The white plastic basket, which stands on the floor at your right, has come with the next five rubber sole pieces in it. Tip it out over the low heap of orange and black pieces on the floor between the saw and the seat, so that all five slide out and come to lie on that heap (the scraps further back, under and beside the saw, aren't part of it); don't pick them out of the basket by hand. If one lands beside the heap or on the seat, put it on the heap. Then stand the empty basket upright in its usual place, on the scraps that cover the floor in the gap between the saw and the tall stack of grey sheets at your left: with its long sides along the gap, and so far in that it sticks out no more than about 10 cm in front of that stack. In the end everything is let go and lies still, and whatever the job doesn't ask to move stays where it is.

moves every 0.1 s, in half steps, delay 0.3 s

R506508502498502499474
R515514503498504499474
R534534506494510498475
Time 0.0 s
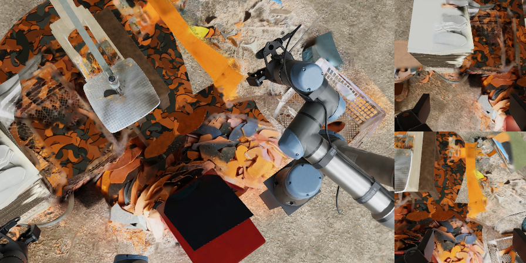C578 R543858380472587541581499559088 L360858248472588538580499560088

R549548509492514497491
R575574514488520497500
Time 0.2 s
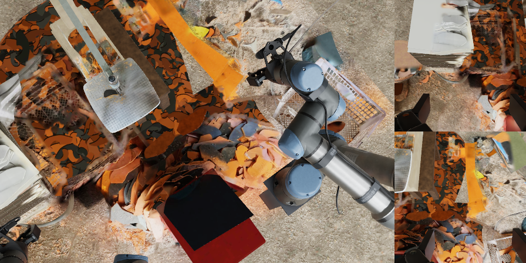C578 R544860380472587540581499558071 L360858248472588538580499560088

R588588516484524494500
R608606515482530495500
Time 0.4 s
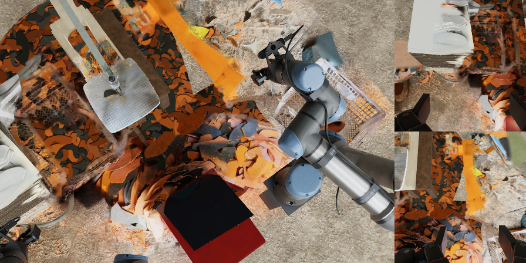C578 R548863381475588539583500555062 L360858248472588538580499560088

R614612513480532494500
R621618509480534494500
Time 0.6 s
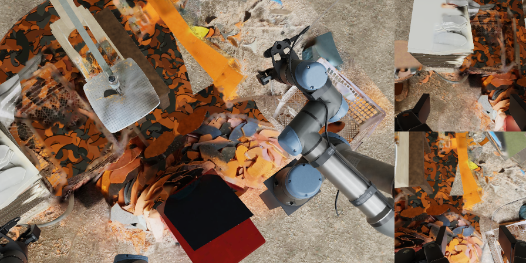C578 R556871382478590537587500549062 L360858248472588538580499560088

R618618507480536494500
R620618501479536496500
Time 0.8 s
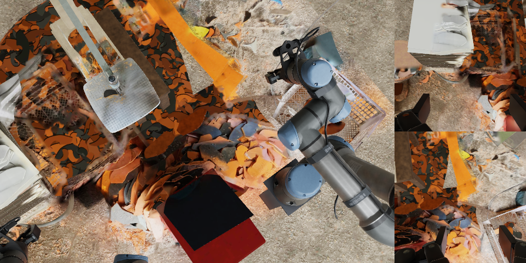C578 R566881383484593534592502540062 L360858248472588538580499560088

R619618498479536496500
R621618492478536497500
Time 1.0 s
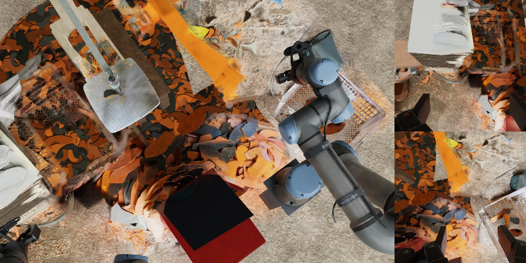C578 R577892384489595529595502530062 L360858248472588538580499560088

R619618488479536498500
R620618482479536498500
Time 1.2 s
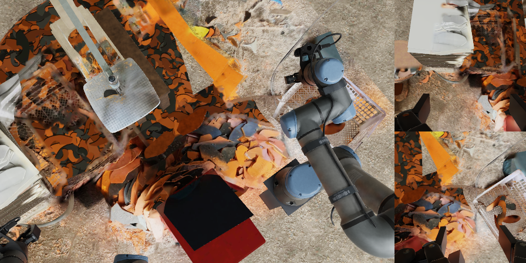C578 R588902384493597524598502518062 L360858248472588538580499560088

R620616479479534498500
R620618475479534498500
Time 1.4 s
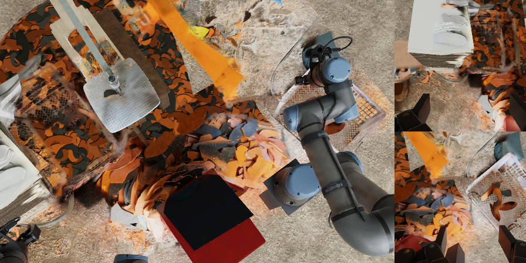C578 R599913383497598518600502507062 L360858248472588538580499560088

R620616472480534501500
R619618466482534502500
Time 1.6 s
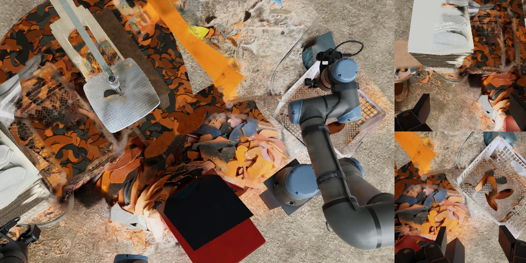C578 R610923381499599512600502496062 L360858248472588538580499560088

R617616465483534501500
R617618462484532502500
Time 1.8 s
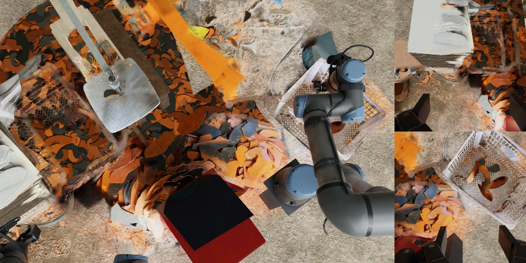C578 R618931379500600507599501488062 L360858248472588538580499560088

R617618462486530500500
R615618461487528501500
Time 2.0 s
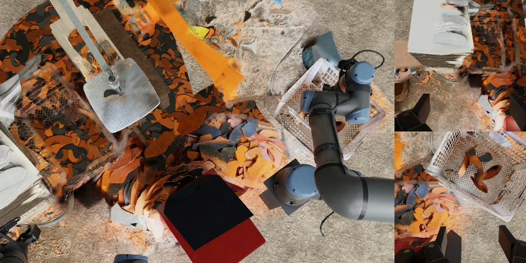C578 R631944376499600500597501475062 L360858248472588538580499560088

R613616465490528501500
R613618465494528501500
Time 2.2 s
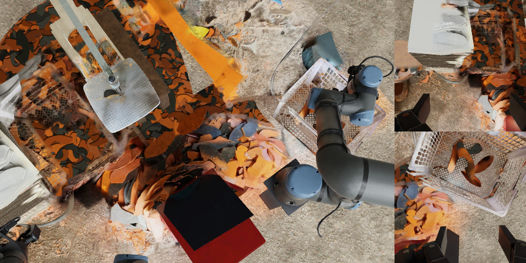C578 R642955372499600495594500465062 L360858248472588538580499560088

R612620466496526502500
R609622467499524502500
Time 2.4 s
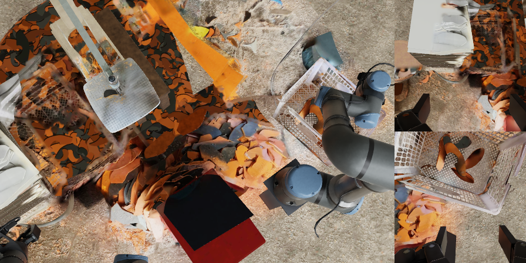C578 R652966369498600492590498457062 L360858248472588538580499560088

R606624467499524502500
R599630470503522502500
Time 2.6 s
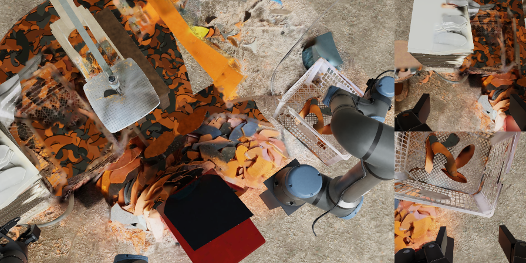C578 R662976365497600491586498450062 L360858248472588538580499560088

R594636471508522503500
R580634477511520505500
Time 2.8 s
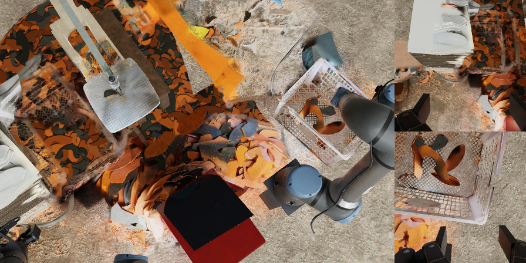C578 R671987363496600491583499444062 L360858248472588538580499560088

R569628479512518503500
R551606488511512505500
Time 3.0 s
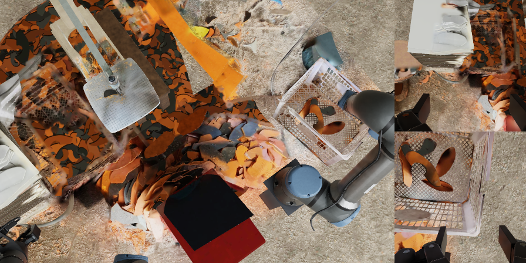C578 R680999360494600493579500438062 L360858248472588538580499560088

R537590491511510505500
R521558497509506504500
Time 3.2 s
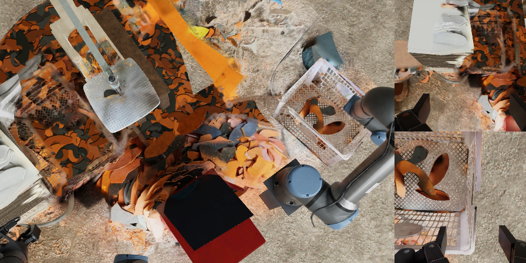C578 R686999358492600497574504433062 L360858248472588538580499560088

R514542497506506502500
R506518499
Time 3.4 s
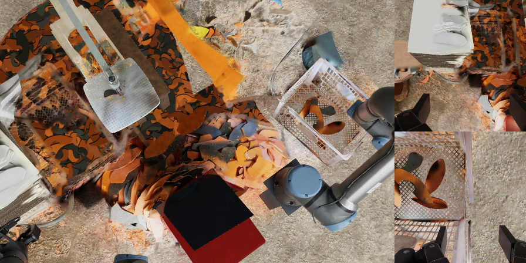C578 R689999357492600500573506432062 L360858248472588538580499560088

R504508501
hold
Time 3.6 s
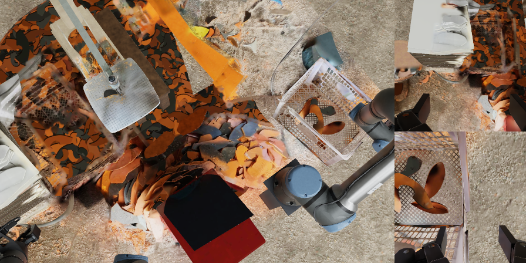C578 R691999357490599504571509430062 L360858248472588538580499560088

hold
R498512503
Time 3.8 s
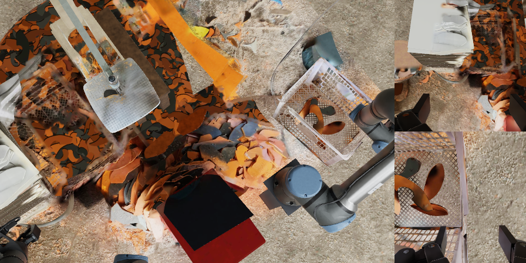C578 R692999357490599504571510430062 L360858248472588538580499560088

R496522507
R491548511
R488564511
R487582508
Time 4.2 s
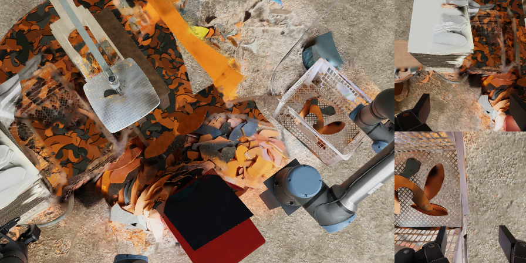C578 R691999357490599504570510430062 L360858248472588538580499560088

R489588505
R492586504
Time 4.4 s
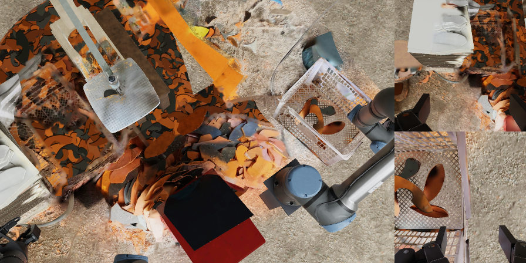C578 R690999358490599504570510430062 L360858248472588538580499560088

R492582504
R492560504
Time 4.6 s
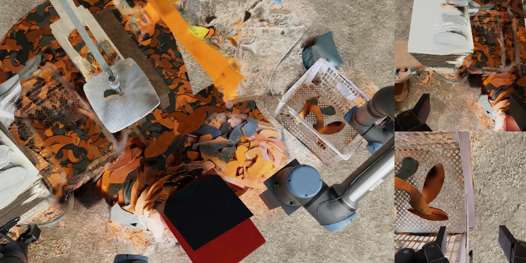C578 R690999358490599504570510430062 L360858248472588538580499560088

R493546503
R497522501
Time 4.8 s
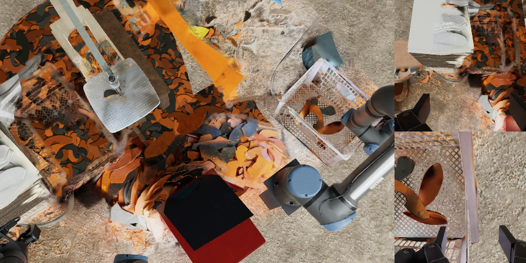C578 R689999359490599504570510430062 L360858248472588538580499560088

R500510500
hold
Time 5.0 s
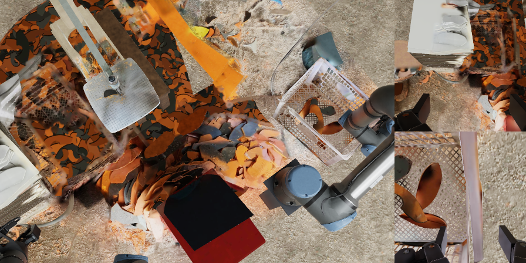C578 R688999359490599504570510430062 L360858248472588538580499560088

hold
R500500500500502500460
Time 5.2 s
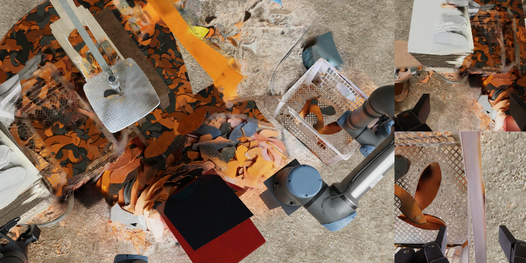C578 R688999359490599504570510430062 L360858248472588538580499560088

R500500500500502500460
R500500500500502500460
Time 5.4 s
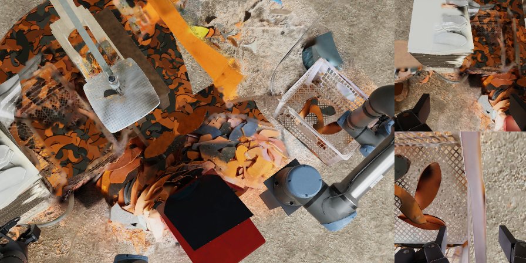C578 R688999359490599504570510430062 L360858248472588538580499560088

R500500500500500500460
R500500500500500500471
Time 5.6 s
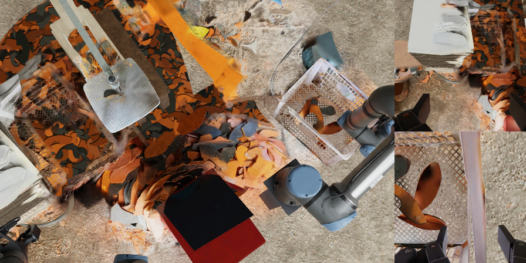C578 R688999359490599504570510429044 L360858248472588538580499560088

R500500500500500500481
R500500500500500500494
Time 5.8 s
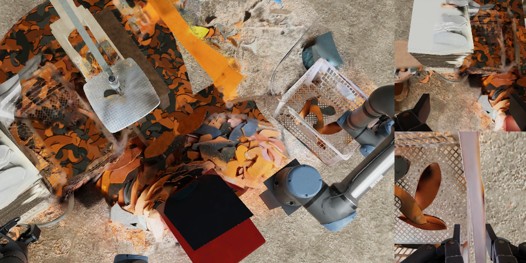C578 R688999359490599504570510429024 L360858248472588538580499560088

R499500502500500500493
R499486502500500500493
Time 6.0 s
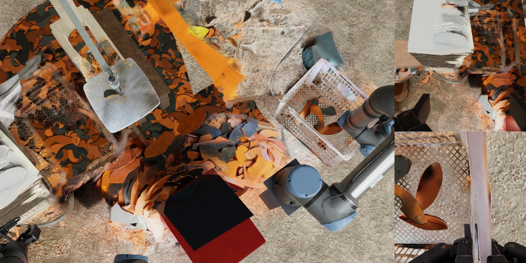C578 R688999359490599504570510429007 L360858248472588538580499560088

R499474502
R502452501
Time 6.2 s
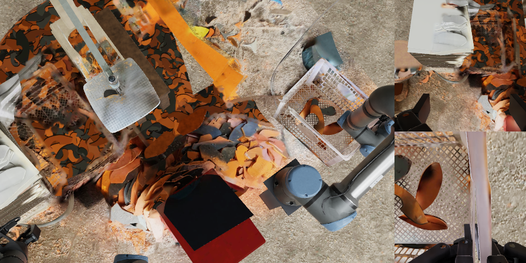C578 R688999359490599504570510429007 L360858248472588538580499560088

R503440502
R503442502
R502452501
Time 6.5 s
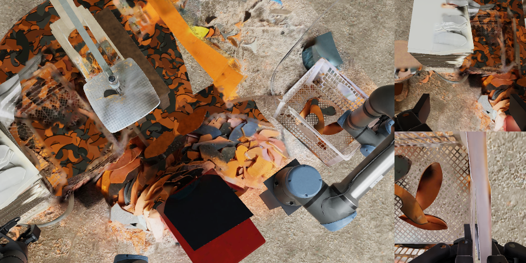C578 R688999359490599504570510429007 L360858248472588538580499560088

R501474503
R501486503
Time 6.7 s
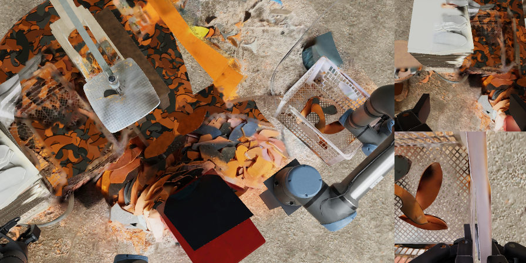C578 R688999359490599504570510429007 L360858248472588538580499560088

hold
hold
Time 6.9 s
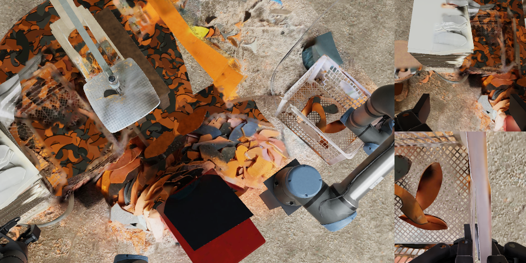C578 R688999359490599504570510429007 L360858248472588538580499560088

hold
hold
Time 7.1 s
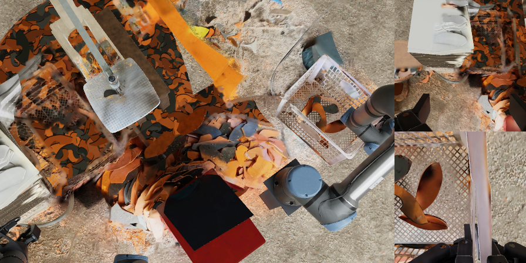C578 R688999359490599504570509429007 L360858248472588538580499560088

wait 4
R496492502498498499493
R491486506
R480464516492496494493
R470448523488494492493
R454420537482490488493
R443408542479488484493
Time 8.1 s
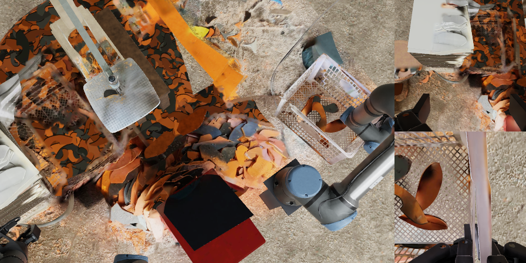C578 R687999360491600502571508430007 L360858248472588538580499560088

R427392552478486478493
R418386554478484476493
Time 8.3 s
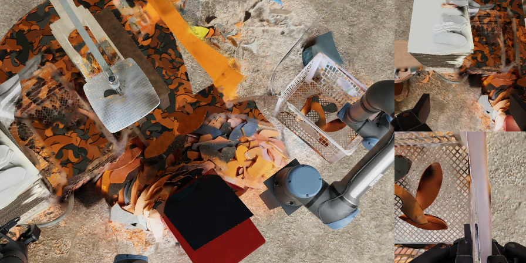C578 R683999363495600497573502432007 L360858248472588538580499560088

R410386555479482474493
R407390553478482471493
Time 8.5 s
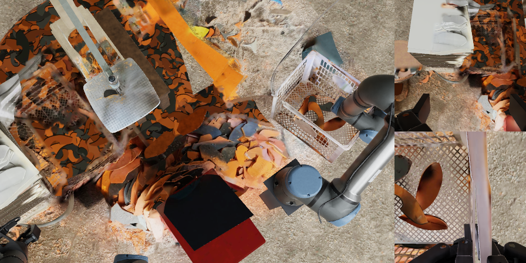C578 R679999367499600491575495434007 L360858248472588538580499560088

R400398549481480471493
R396402548482480469493
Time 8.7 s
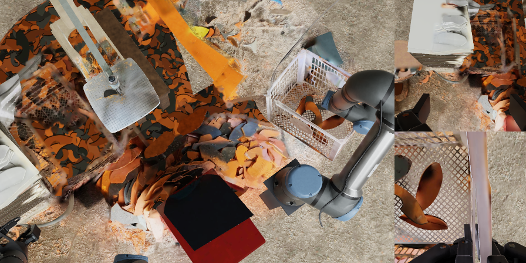C578 R671999372508599485577485439007 L360858248472588538580499560088

R391410545484478470493
R389414544486478467493
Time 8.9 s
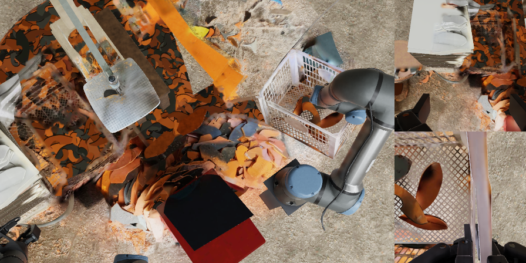C578 R663999377518596479579474445007 L360858248472588538580499560088

R382418539486476467494
R382422536489476466494
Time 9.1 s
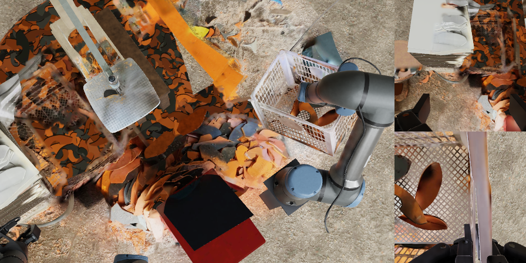C578 R651993382531592475579461453007 L360858248472588538580499560088

R378428531491474467495
R376430530493472467495
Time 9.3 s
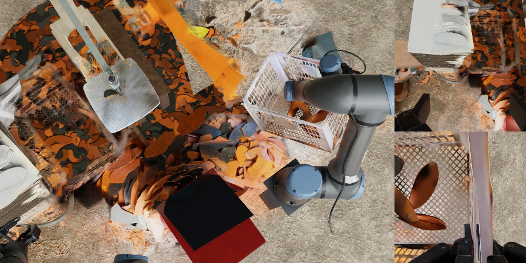C578 R643987385539588474578453459006 L360858248472588538580499560088

R370434521494472465495
R370438519494472465495
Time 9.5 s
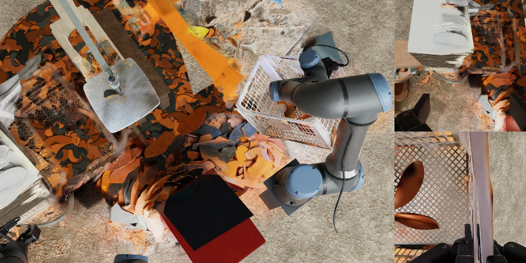C578 R629979389552581474575442469006 L360858248472588538580499560088

R368442510497470464495
R366444506499468466495
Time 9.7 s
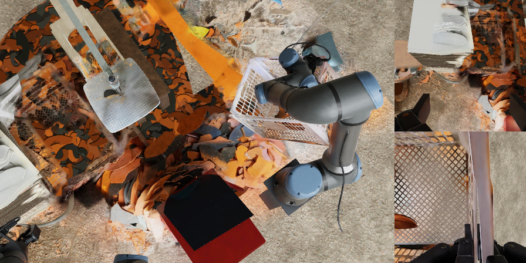C578 R618973391563575478571433477005 L360858248472588538580499560088

R364446498502466465495
R362450494503466466495
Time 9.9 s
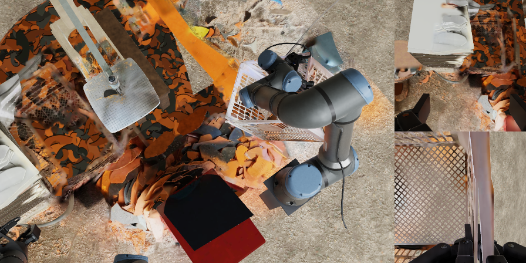C578 R606967392572567483565426484005 L360858248472588538580499560088

R364454484503466466495
R361456477503466466495
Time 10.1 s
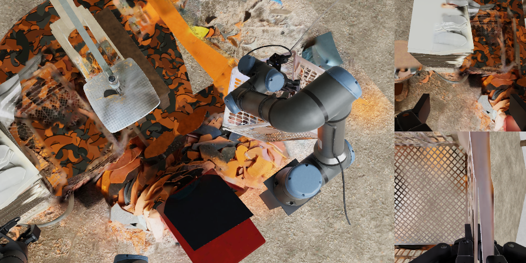C578 R596964392579561489560421488005 L360858248472588538580499560088

R362460468504466465495
R362462465507464464495
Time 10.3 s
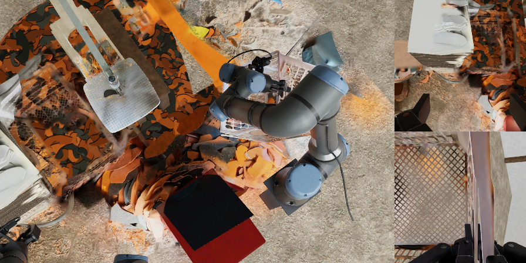C578 R581958391586550501550414495005 L360858248472588538580499560088

R363466457509464465495
R365468450511464466495
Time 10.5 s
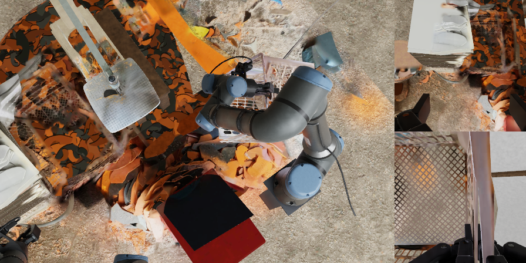C578 R568954388591541510541409498005 L360858248472588538580499560088

R367474440513466466495
R369476437514466464495
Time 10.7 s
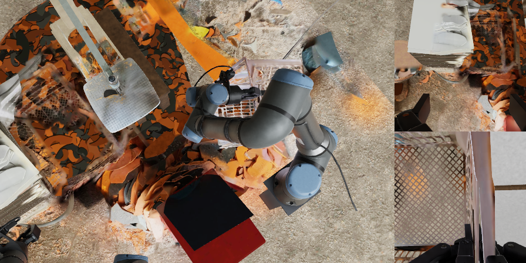C578 R556951385593530522531405500005 L360858248472588538580499560088

R372480429516466465495
R373482424516466465495
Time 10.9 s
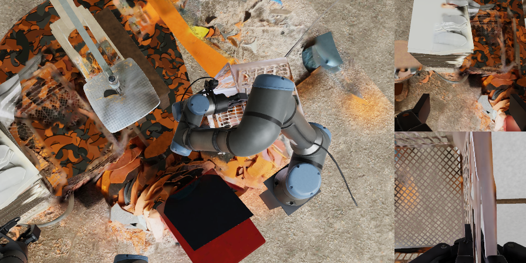C578 R546949381593523530524403499005 L360858248472588538580499560088

R374488418519468467495
R374492416519470467495
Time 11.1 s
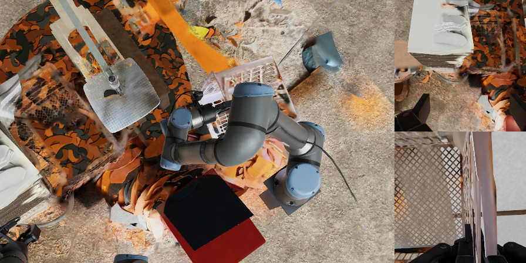C578 R532946374590508543511401496005 L360858248472588538580499560088

R379496414521472468495
R381498411523474470495
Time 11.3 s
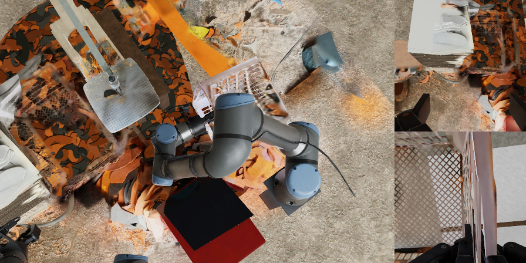C578 R520944366585497553502400491005 L360858248472588538580499560088

R394504417523478472495
R402508420522482474495
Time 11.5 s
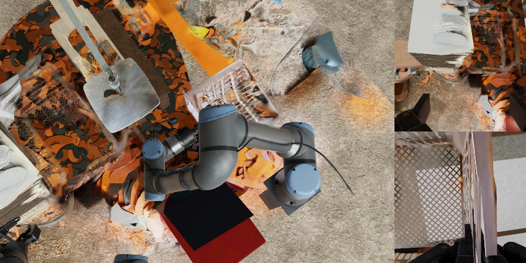C578 R511944360581488558496401486006 L360858248472588538580499560088

R417512426521484476495
R424514427522486478494
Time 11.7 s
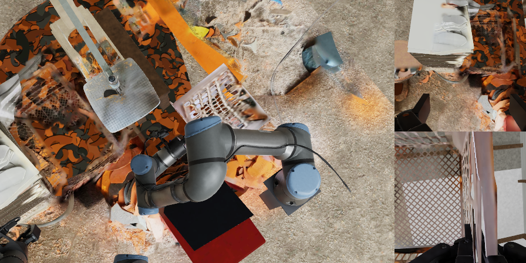C578 R501944353574477563489403478006 L360858248472588538580499560088

R431518430523486480494
R432520428523488480494
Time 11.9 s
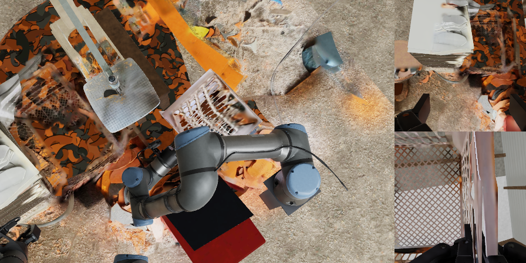C578 R490945344567465565482407469006 L360858248472588538580499560088

R438522427523488480494
R441524427523488480494
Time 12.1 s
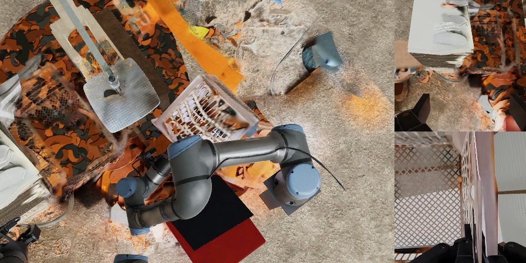C578 R485946339564459565479409464006 L360858248472588538580499560088

R449526432522488481494
R456526437521488480494
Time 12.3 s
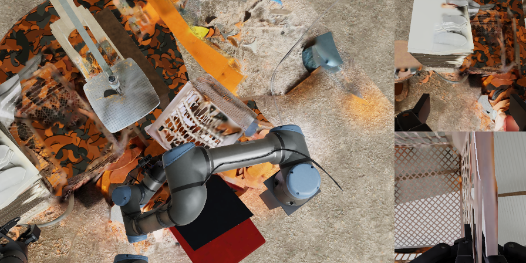C578 R477948331557449564474415455006 L360858248472588538580499560088

R467524449518490483494
R475522459516492484494
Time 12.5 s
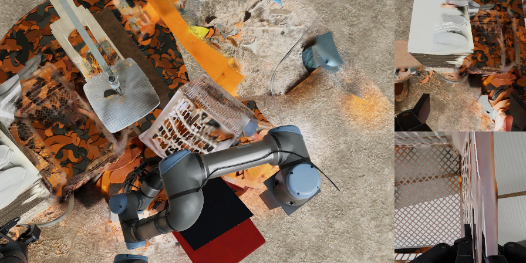C578 R474950326553443563472418450006 L360858248472588538580499560088

R483516474511496491494
R489510483507496493494
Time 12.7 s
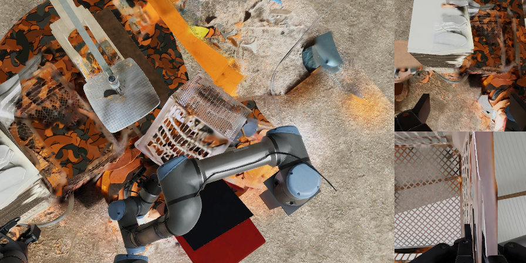C578 R470952320548437561470423444006 L360858248472588538580499560088

R496506492
R499502497
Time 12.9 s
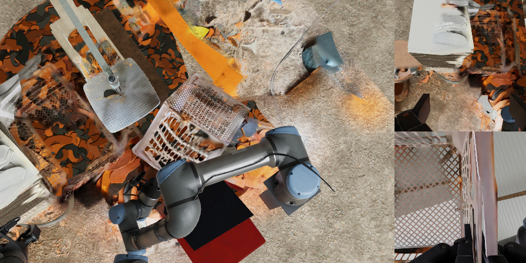C578 R467954316543431559468428439006 L360858248472588538580499560088

hold
hold
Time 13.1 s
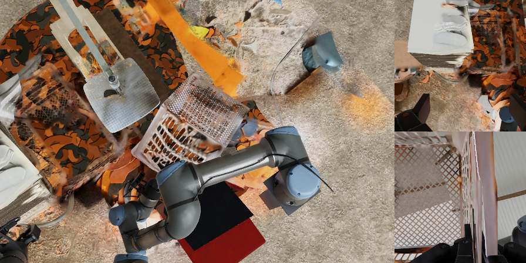C578 R466954316542430558468429438006 L360858248472588538580499560088

hold
hold
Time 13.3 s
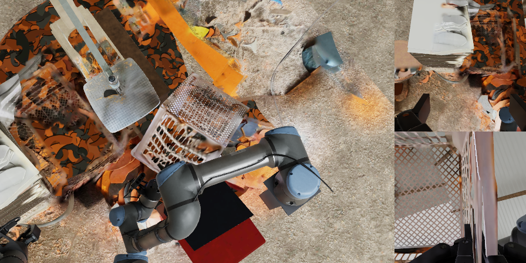C578 R466954315542430558468429438006 L360858248472588538580499560088

R503496507498504496494
R507490512496506495494
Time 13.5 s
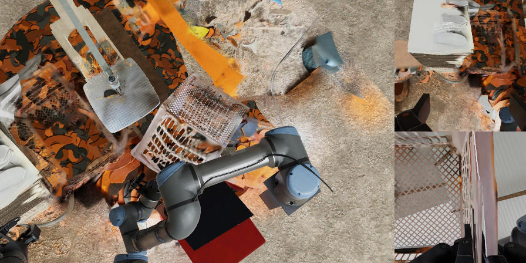C578 R466954315542430558468429438006 L360858248472588538580499560088

R512470525489510498494
R515452534486512500494
R523428556476518503494
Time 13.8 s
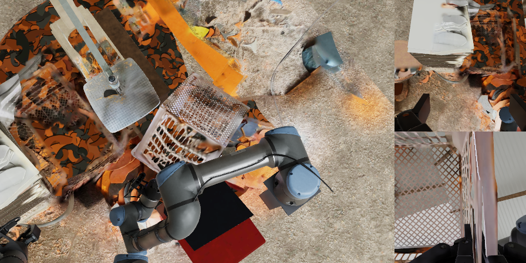C578 R467954316541430558465429439006 L360858248472588538580499560088

R527416568472522503494
R530396580466526508494
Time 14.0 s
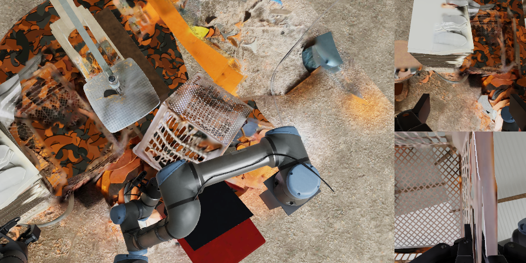C578 R468950319543432560464426443006 L360858248472588538580499560088

R530386580463526512494
R529378572462524520494
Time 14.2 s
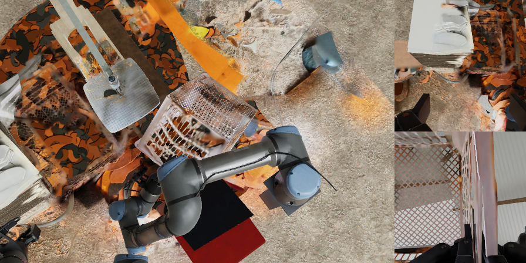C578 R471943325548438562461422452006 L360858248472588538580499560088

R525378563462524525494
R519386539463520533494
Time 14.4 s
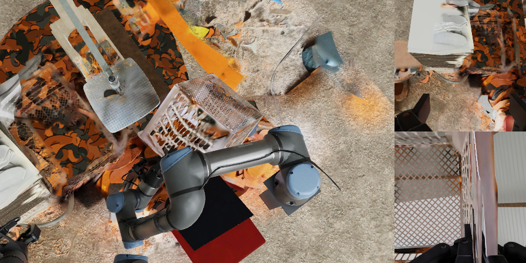C578 R473933332555446564459416464006 L360858248472588538580499560088

R517392521463518538494
R511410491468514544494
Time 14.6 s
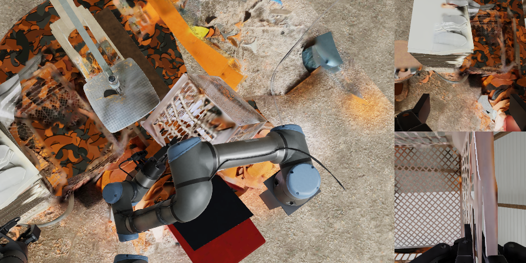C578 R475925337561455565462411474006 L360858248472588538580499560088

R506420473471516543494
R497440455477516545494
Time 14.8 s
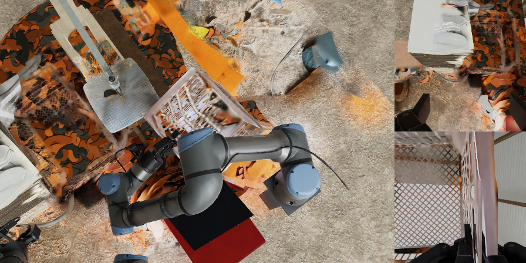C578 R477915340569469565470405487006 L360858248472588538580499560088

R495450446479518546494
R491466438482520545494
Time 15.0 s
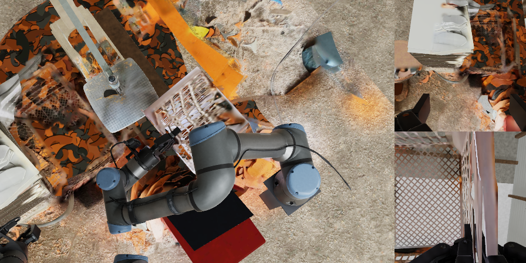C578 R478907339575485564483402497006 L360858248472588538580499560088

R487472433482524545494
R479486431484528542495
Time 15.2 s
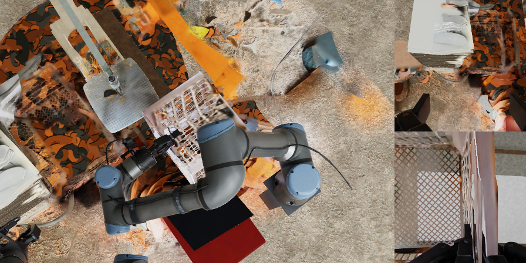C578 R478901334580504559500400506006 L360858248472588538580499560088

R477494427484530542495
R471510425487534542495
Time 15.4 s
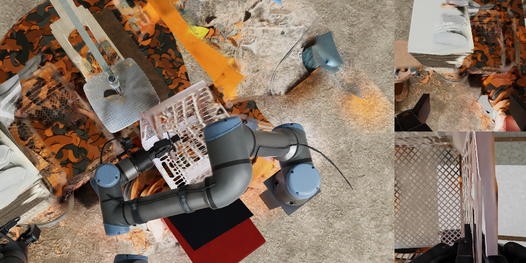C578 R477898328583518553514402512006 L360858248472588538580499560088

R466516422487536542495
R456534422489540541495
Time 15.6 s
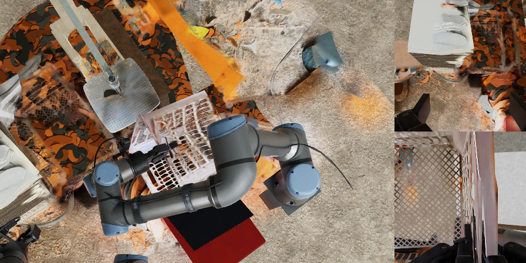C578 R475898321584531544528405514006 L360858248472588538580499560088

R450542421490542537495
R442562421494544534495
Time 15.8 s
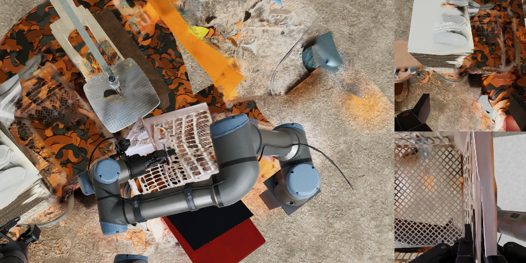C578 R472900314584544533542410514005 L360858248472588538580499560088

R436572419496546531495
R431592423501546527495
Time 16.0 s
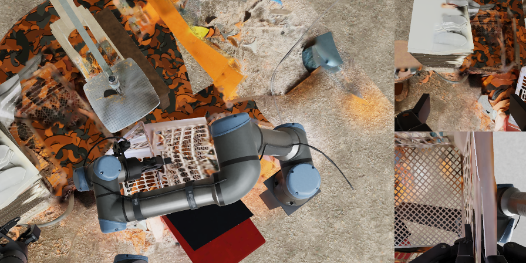C578 R469902309582552524551415512005 L360858248472588538580499560088

R428602428503546524495
R427614437507544519495
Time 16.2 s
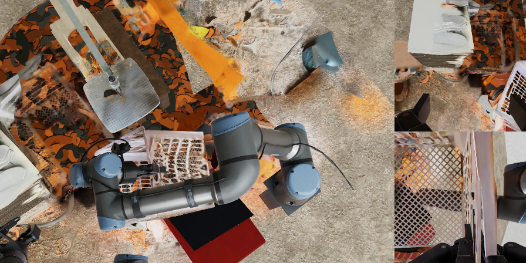C578 R463909300577563508563422504005 L360858248472588538580499560088

R428618442508544517495
R426624453512544515495
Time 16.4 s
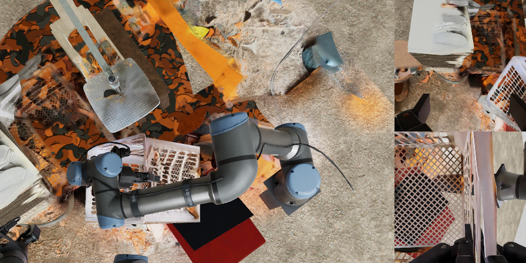C578 R458916294574567500567426496005 L360858248472588538580499560088

R426626463513542516495
R422628479516540516495
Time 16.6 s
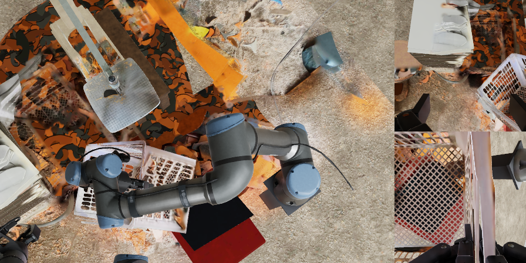C578 R450929287568572490570431482005 L360858248472588538580499560088

R423628489517540518495
R417626505518538519495
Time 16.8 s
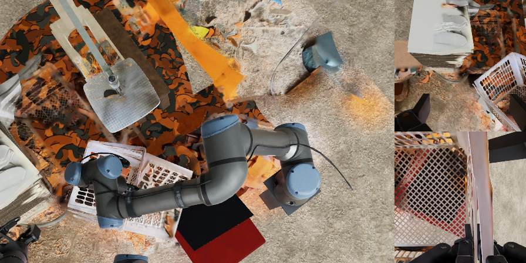C578 R445937284564575485570434473005 L360858248472588538580499560088

R415624515519536522495
R411622532520530523495
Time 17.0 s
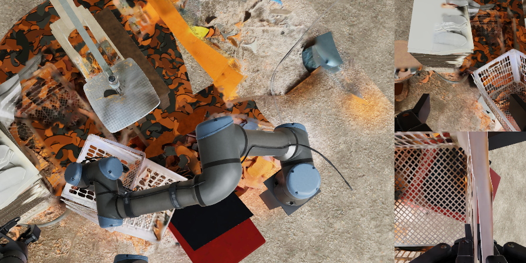C578 R436952282557580480569441458005 L360858248472588538580499560088

R409620543522528524495
R408618554522524524495
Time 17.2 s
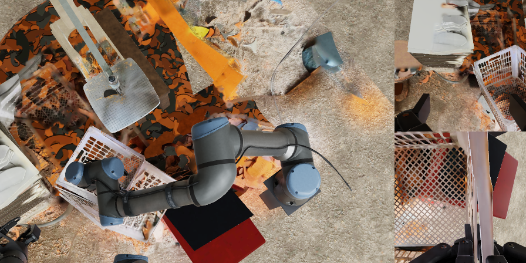C578 R431960283551583479567446449005 L360858248472588538580499560088

R406614562524522526495
R404608571524516528495
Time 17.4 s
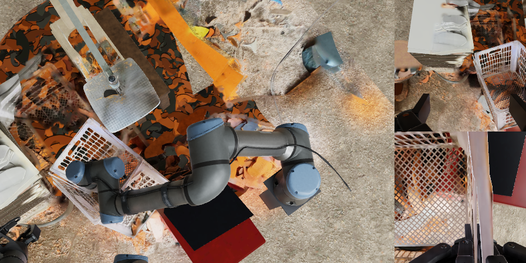C578 R422974287541589481565457438005 L360858248472588538580499560088

R403606577524514528495
R400598585524510528495
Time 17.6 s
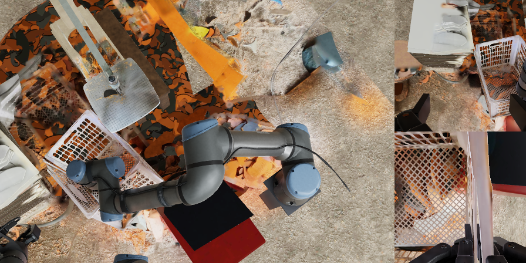C578 R414984292533593485563466430005 L360858248472588538580499560088

R399594589523510527495
R398586598522506529495
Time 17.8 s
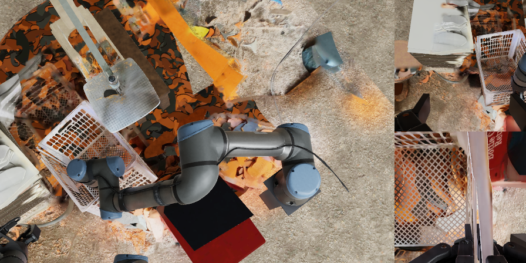C578 R407992297527596489563474426005 L360858248472588538580499560088

R399584601522506529495
R405574602520502528495
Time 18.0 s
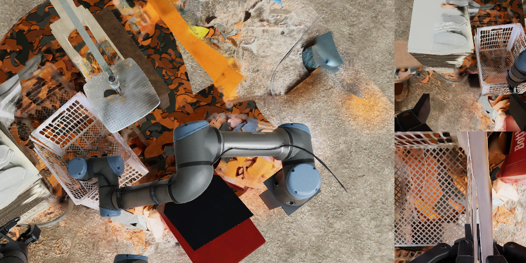C578 R399999304518598496562485423005 L360858248472588538580499560088

R409566596517502526495
R428556582513498521495
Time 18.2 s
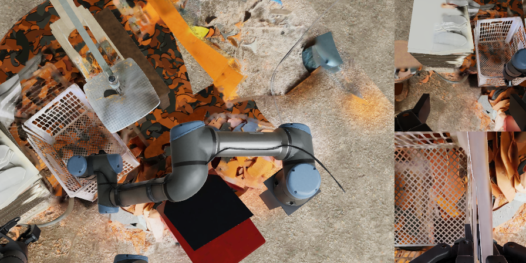C578 R388999315508600503561498421006 L360858248472588538580499560088

R440550568511500519495
R462544547508498513495
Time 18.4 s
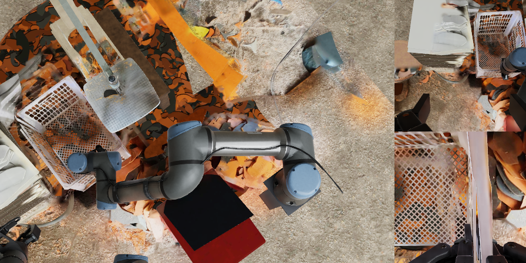C578 R380999324500600509560507421006 L360858248472588538580499560088

R471544533505500511495
R484542516
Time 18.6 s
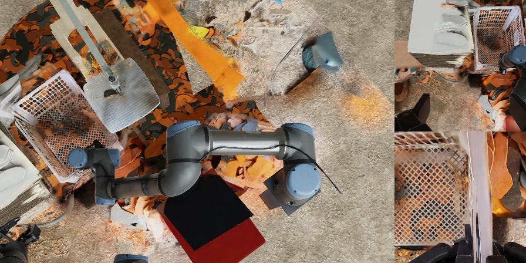C578 R376999328496599511560512421006 L360858248472588538580499560088

R490540508
R495534504
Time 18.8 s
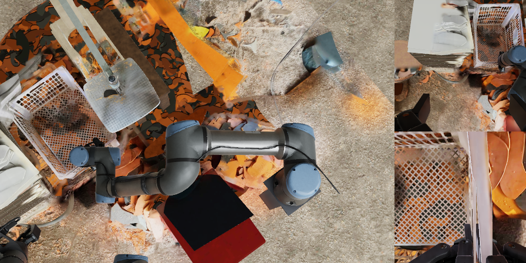C578 R373999333492599514560516422006 L360858248472588538580499560088

R493532503
R493522503
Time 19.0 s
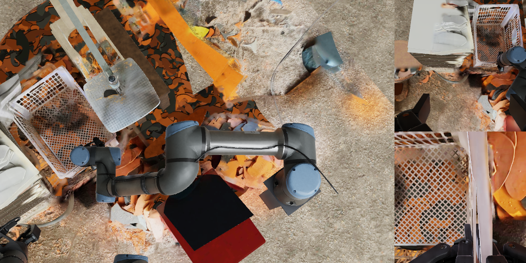C578 R372999334491599514560516421006 L360858248472588538580499560088

R496518502
R499508502
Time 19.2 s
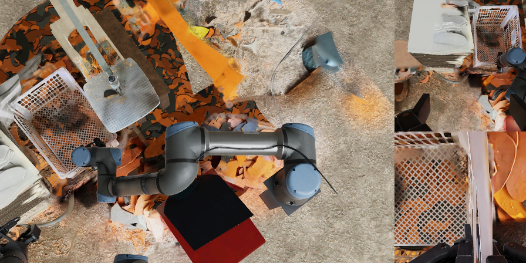C578 R372999334491599514560517421006 L360858248472588538580499560088

R496504502
R496500502
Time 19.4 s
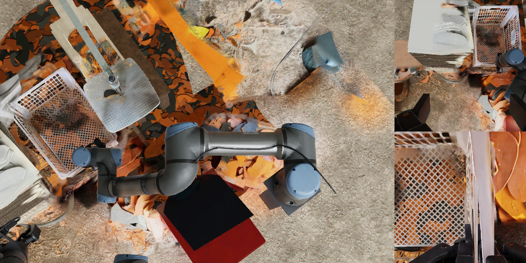C578 R372999334491599514560517422005 L360858248472588538580499560088

R496500502
hold
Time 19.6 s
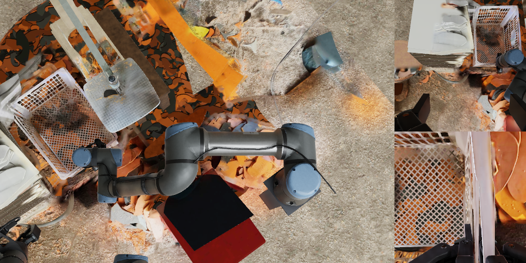C578 R372999334491599514560517422005 L360858248472588538580499560088

hold
R498500503502500501540
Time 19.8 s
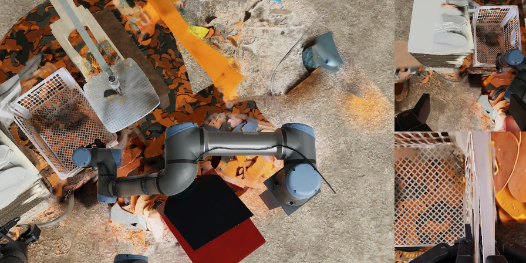C578 R372999334491599514560517422005 L360858248472588538580499560088

R499500502502500501540
R499500502502500501540
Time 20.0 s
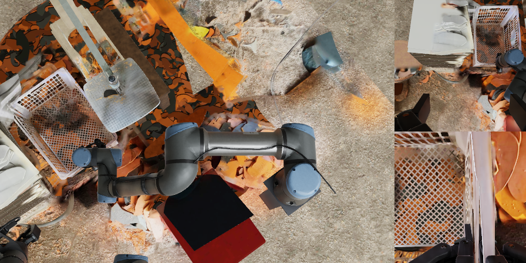C578 R372999334491599514560517422005 L360858248472588538580499560088

R500500500500500500540
R498484499500500500531
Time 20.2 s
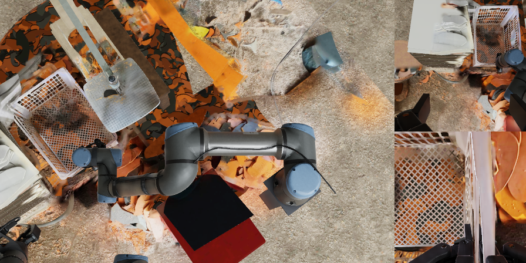C578 R372999334491599514560517422012 L360858248472588538580499560088

R499472497500500500519
R500444493501500503507
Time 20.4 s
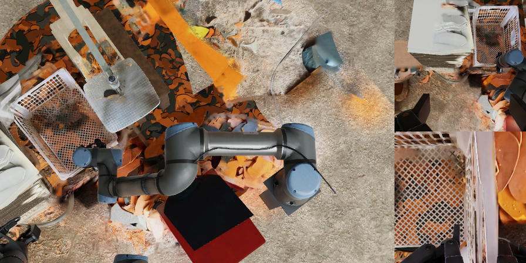C578 R372999334490598515560517422042 L360858248472588538580499560088

R501428488
R501408481502498501500
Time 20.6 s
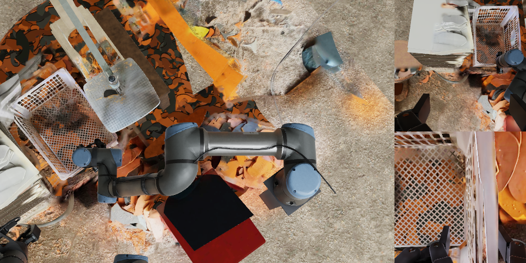C578 R372999334491599515560517422058 L360858248472588538580499560088

R498400477502496501500
R499396466504492498500
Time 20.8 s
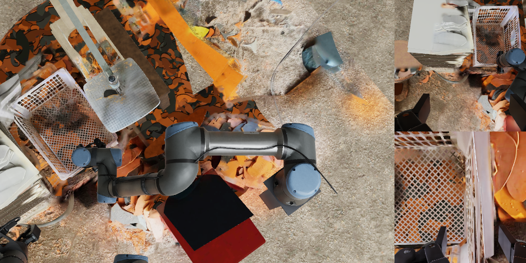C578 R372999333490598515560518422061 L360858248472588538580499560088

R501398460507490497500
R510400446508488491500
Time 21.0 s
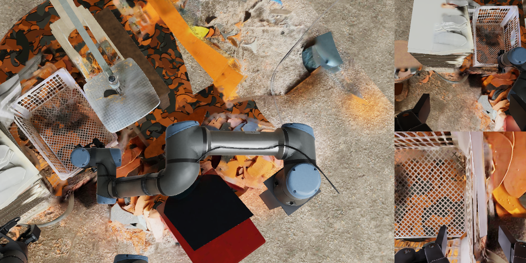C578 R372999331490598515560518422061 L360858248472588538580499560088

R517398442509486489500
R542390441508490484500
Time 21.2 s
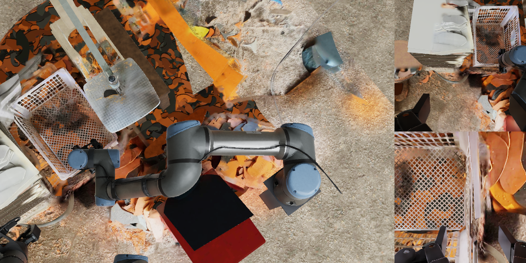C578 R372999327491598516563519424061 L360858248472588538580499560088

R560384446507492483500
R583386459506500480500
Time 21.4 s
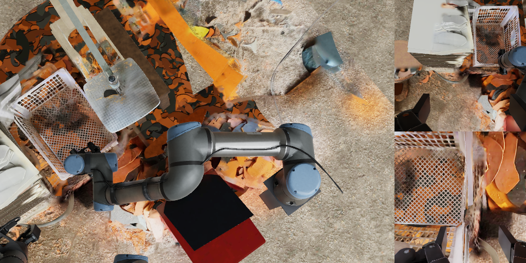C578 R374999322493598519566518427061 L360858248472588538580499560088

R593392469503502481500
R607398480504508479500
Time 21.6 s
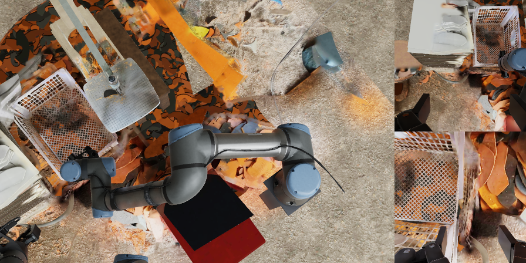C578 R379993317498598521569516430061 L360858248472588538580499560088

R612402484503510481500
R613404486503512481500
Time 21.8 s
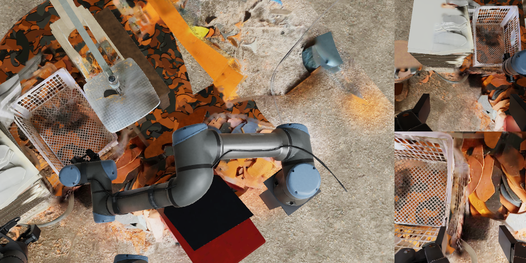C578 R387984314505597523570513430061 L360858248472588538580499560088

R613406489502512482500
R613406489501512484500
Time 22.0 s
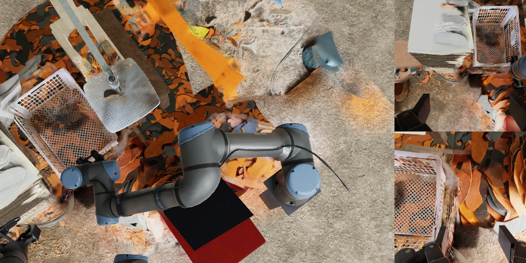C578 R397975313512596523568509428061 L360858248472588538580499560088

R615408490503512485500
R609412491504512486500
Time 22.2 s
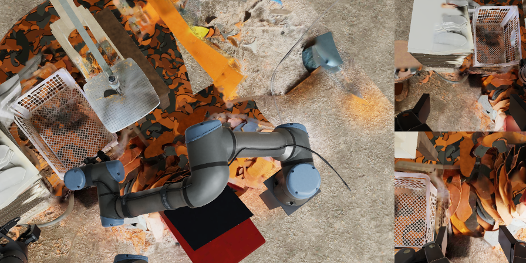C578 R407967312519595524566506425061 L360858248472588538580499560088

R602418491503510488500
R584434493504508491500
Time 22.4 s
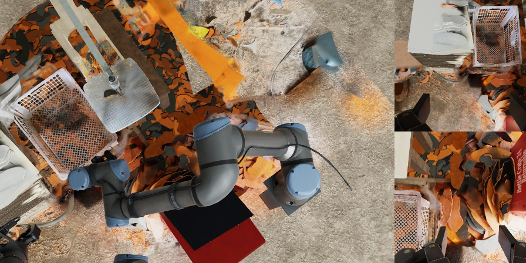C578 R418959311524594523563503423061 L360858248472588538580499560088

R568446495503506492500
R544464498503504495500
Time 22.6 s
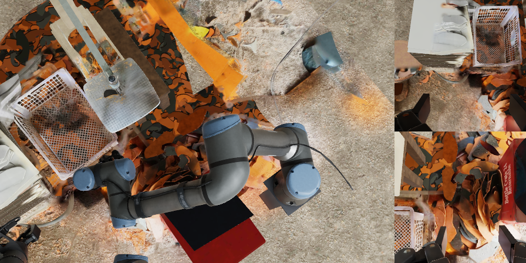C578 R425953310528593524561502421061 L360858248472588538580499560088

R530474498
R514488497
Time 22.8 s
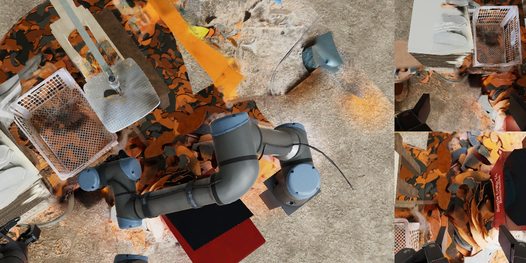C578 R434946310532592524559501419061 L360858248472588538580499560088

R506494499
hold
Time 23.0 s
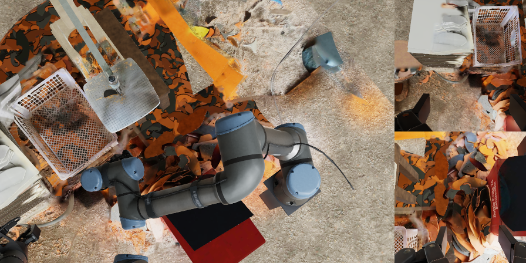C578 R437944310533591525558501419061 L360858248472588538580499560088

hold
hold
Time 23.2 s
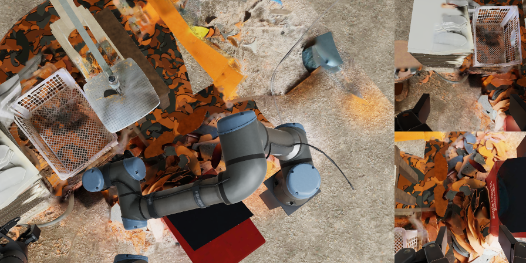C578 R438943310533591525558501419061 L360858248472588538580499560088

hold
hold
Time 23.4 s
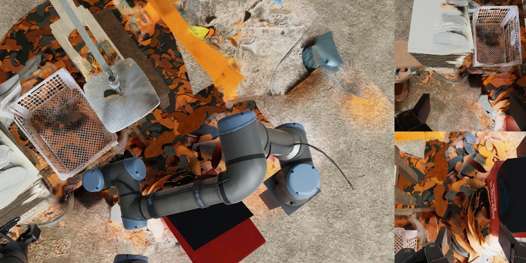C578 R438943310533591525558501419061 L360858248472588538580499560088

hold
hold
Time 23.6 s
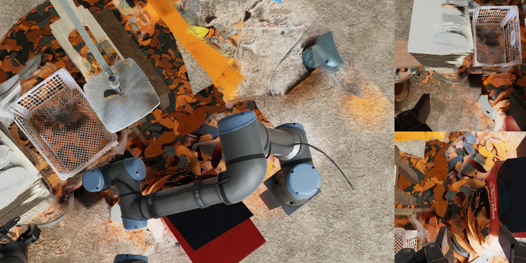C578 R438943310533591525558501419061 L360858248472588538580499560088

hold
hold
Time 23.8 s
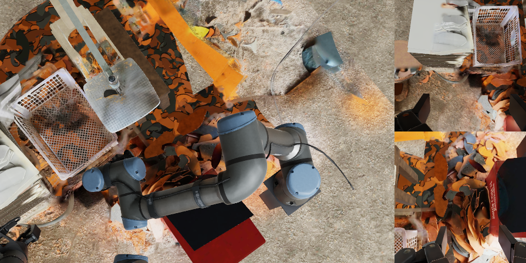C578 R438943310533591525558501419061 L360858248472588538580499560088

hold
hold
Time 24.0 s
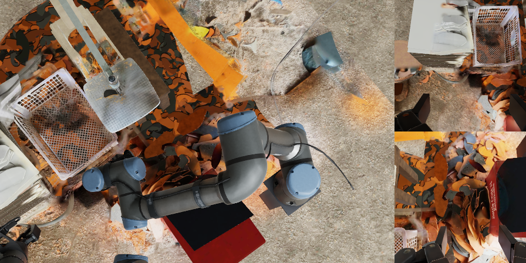C578 R438943310533591525558501419061 L360858248472588538580499560088

hold
hold
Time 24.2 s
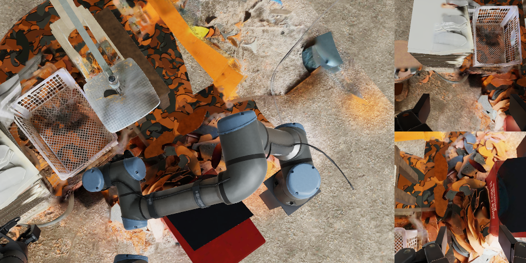C578 R438943310533591525558501419061 L360858248472588538580499560088

done
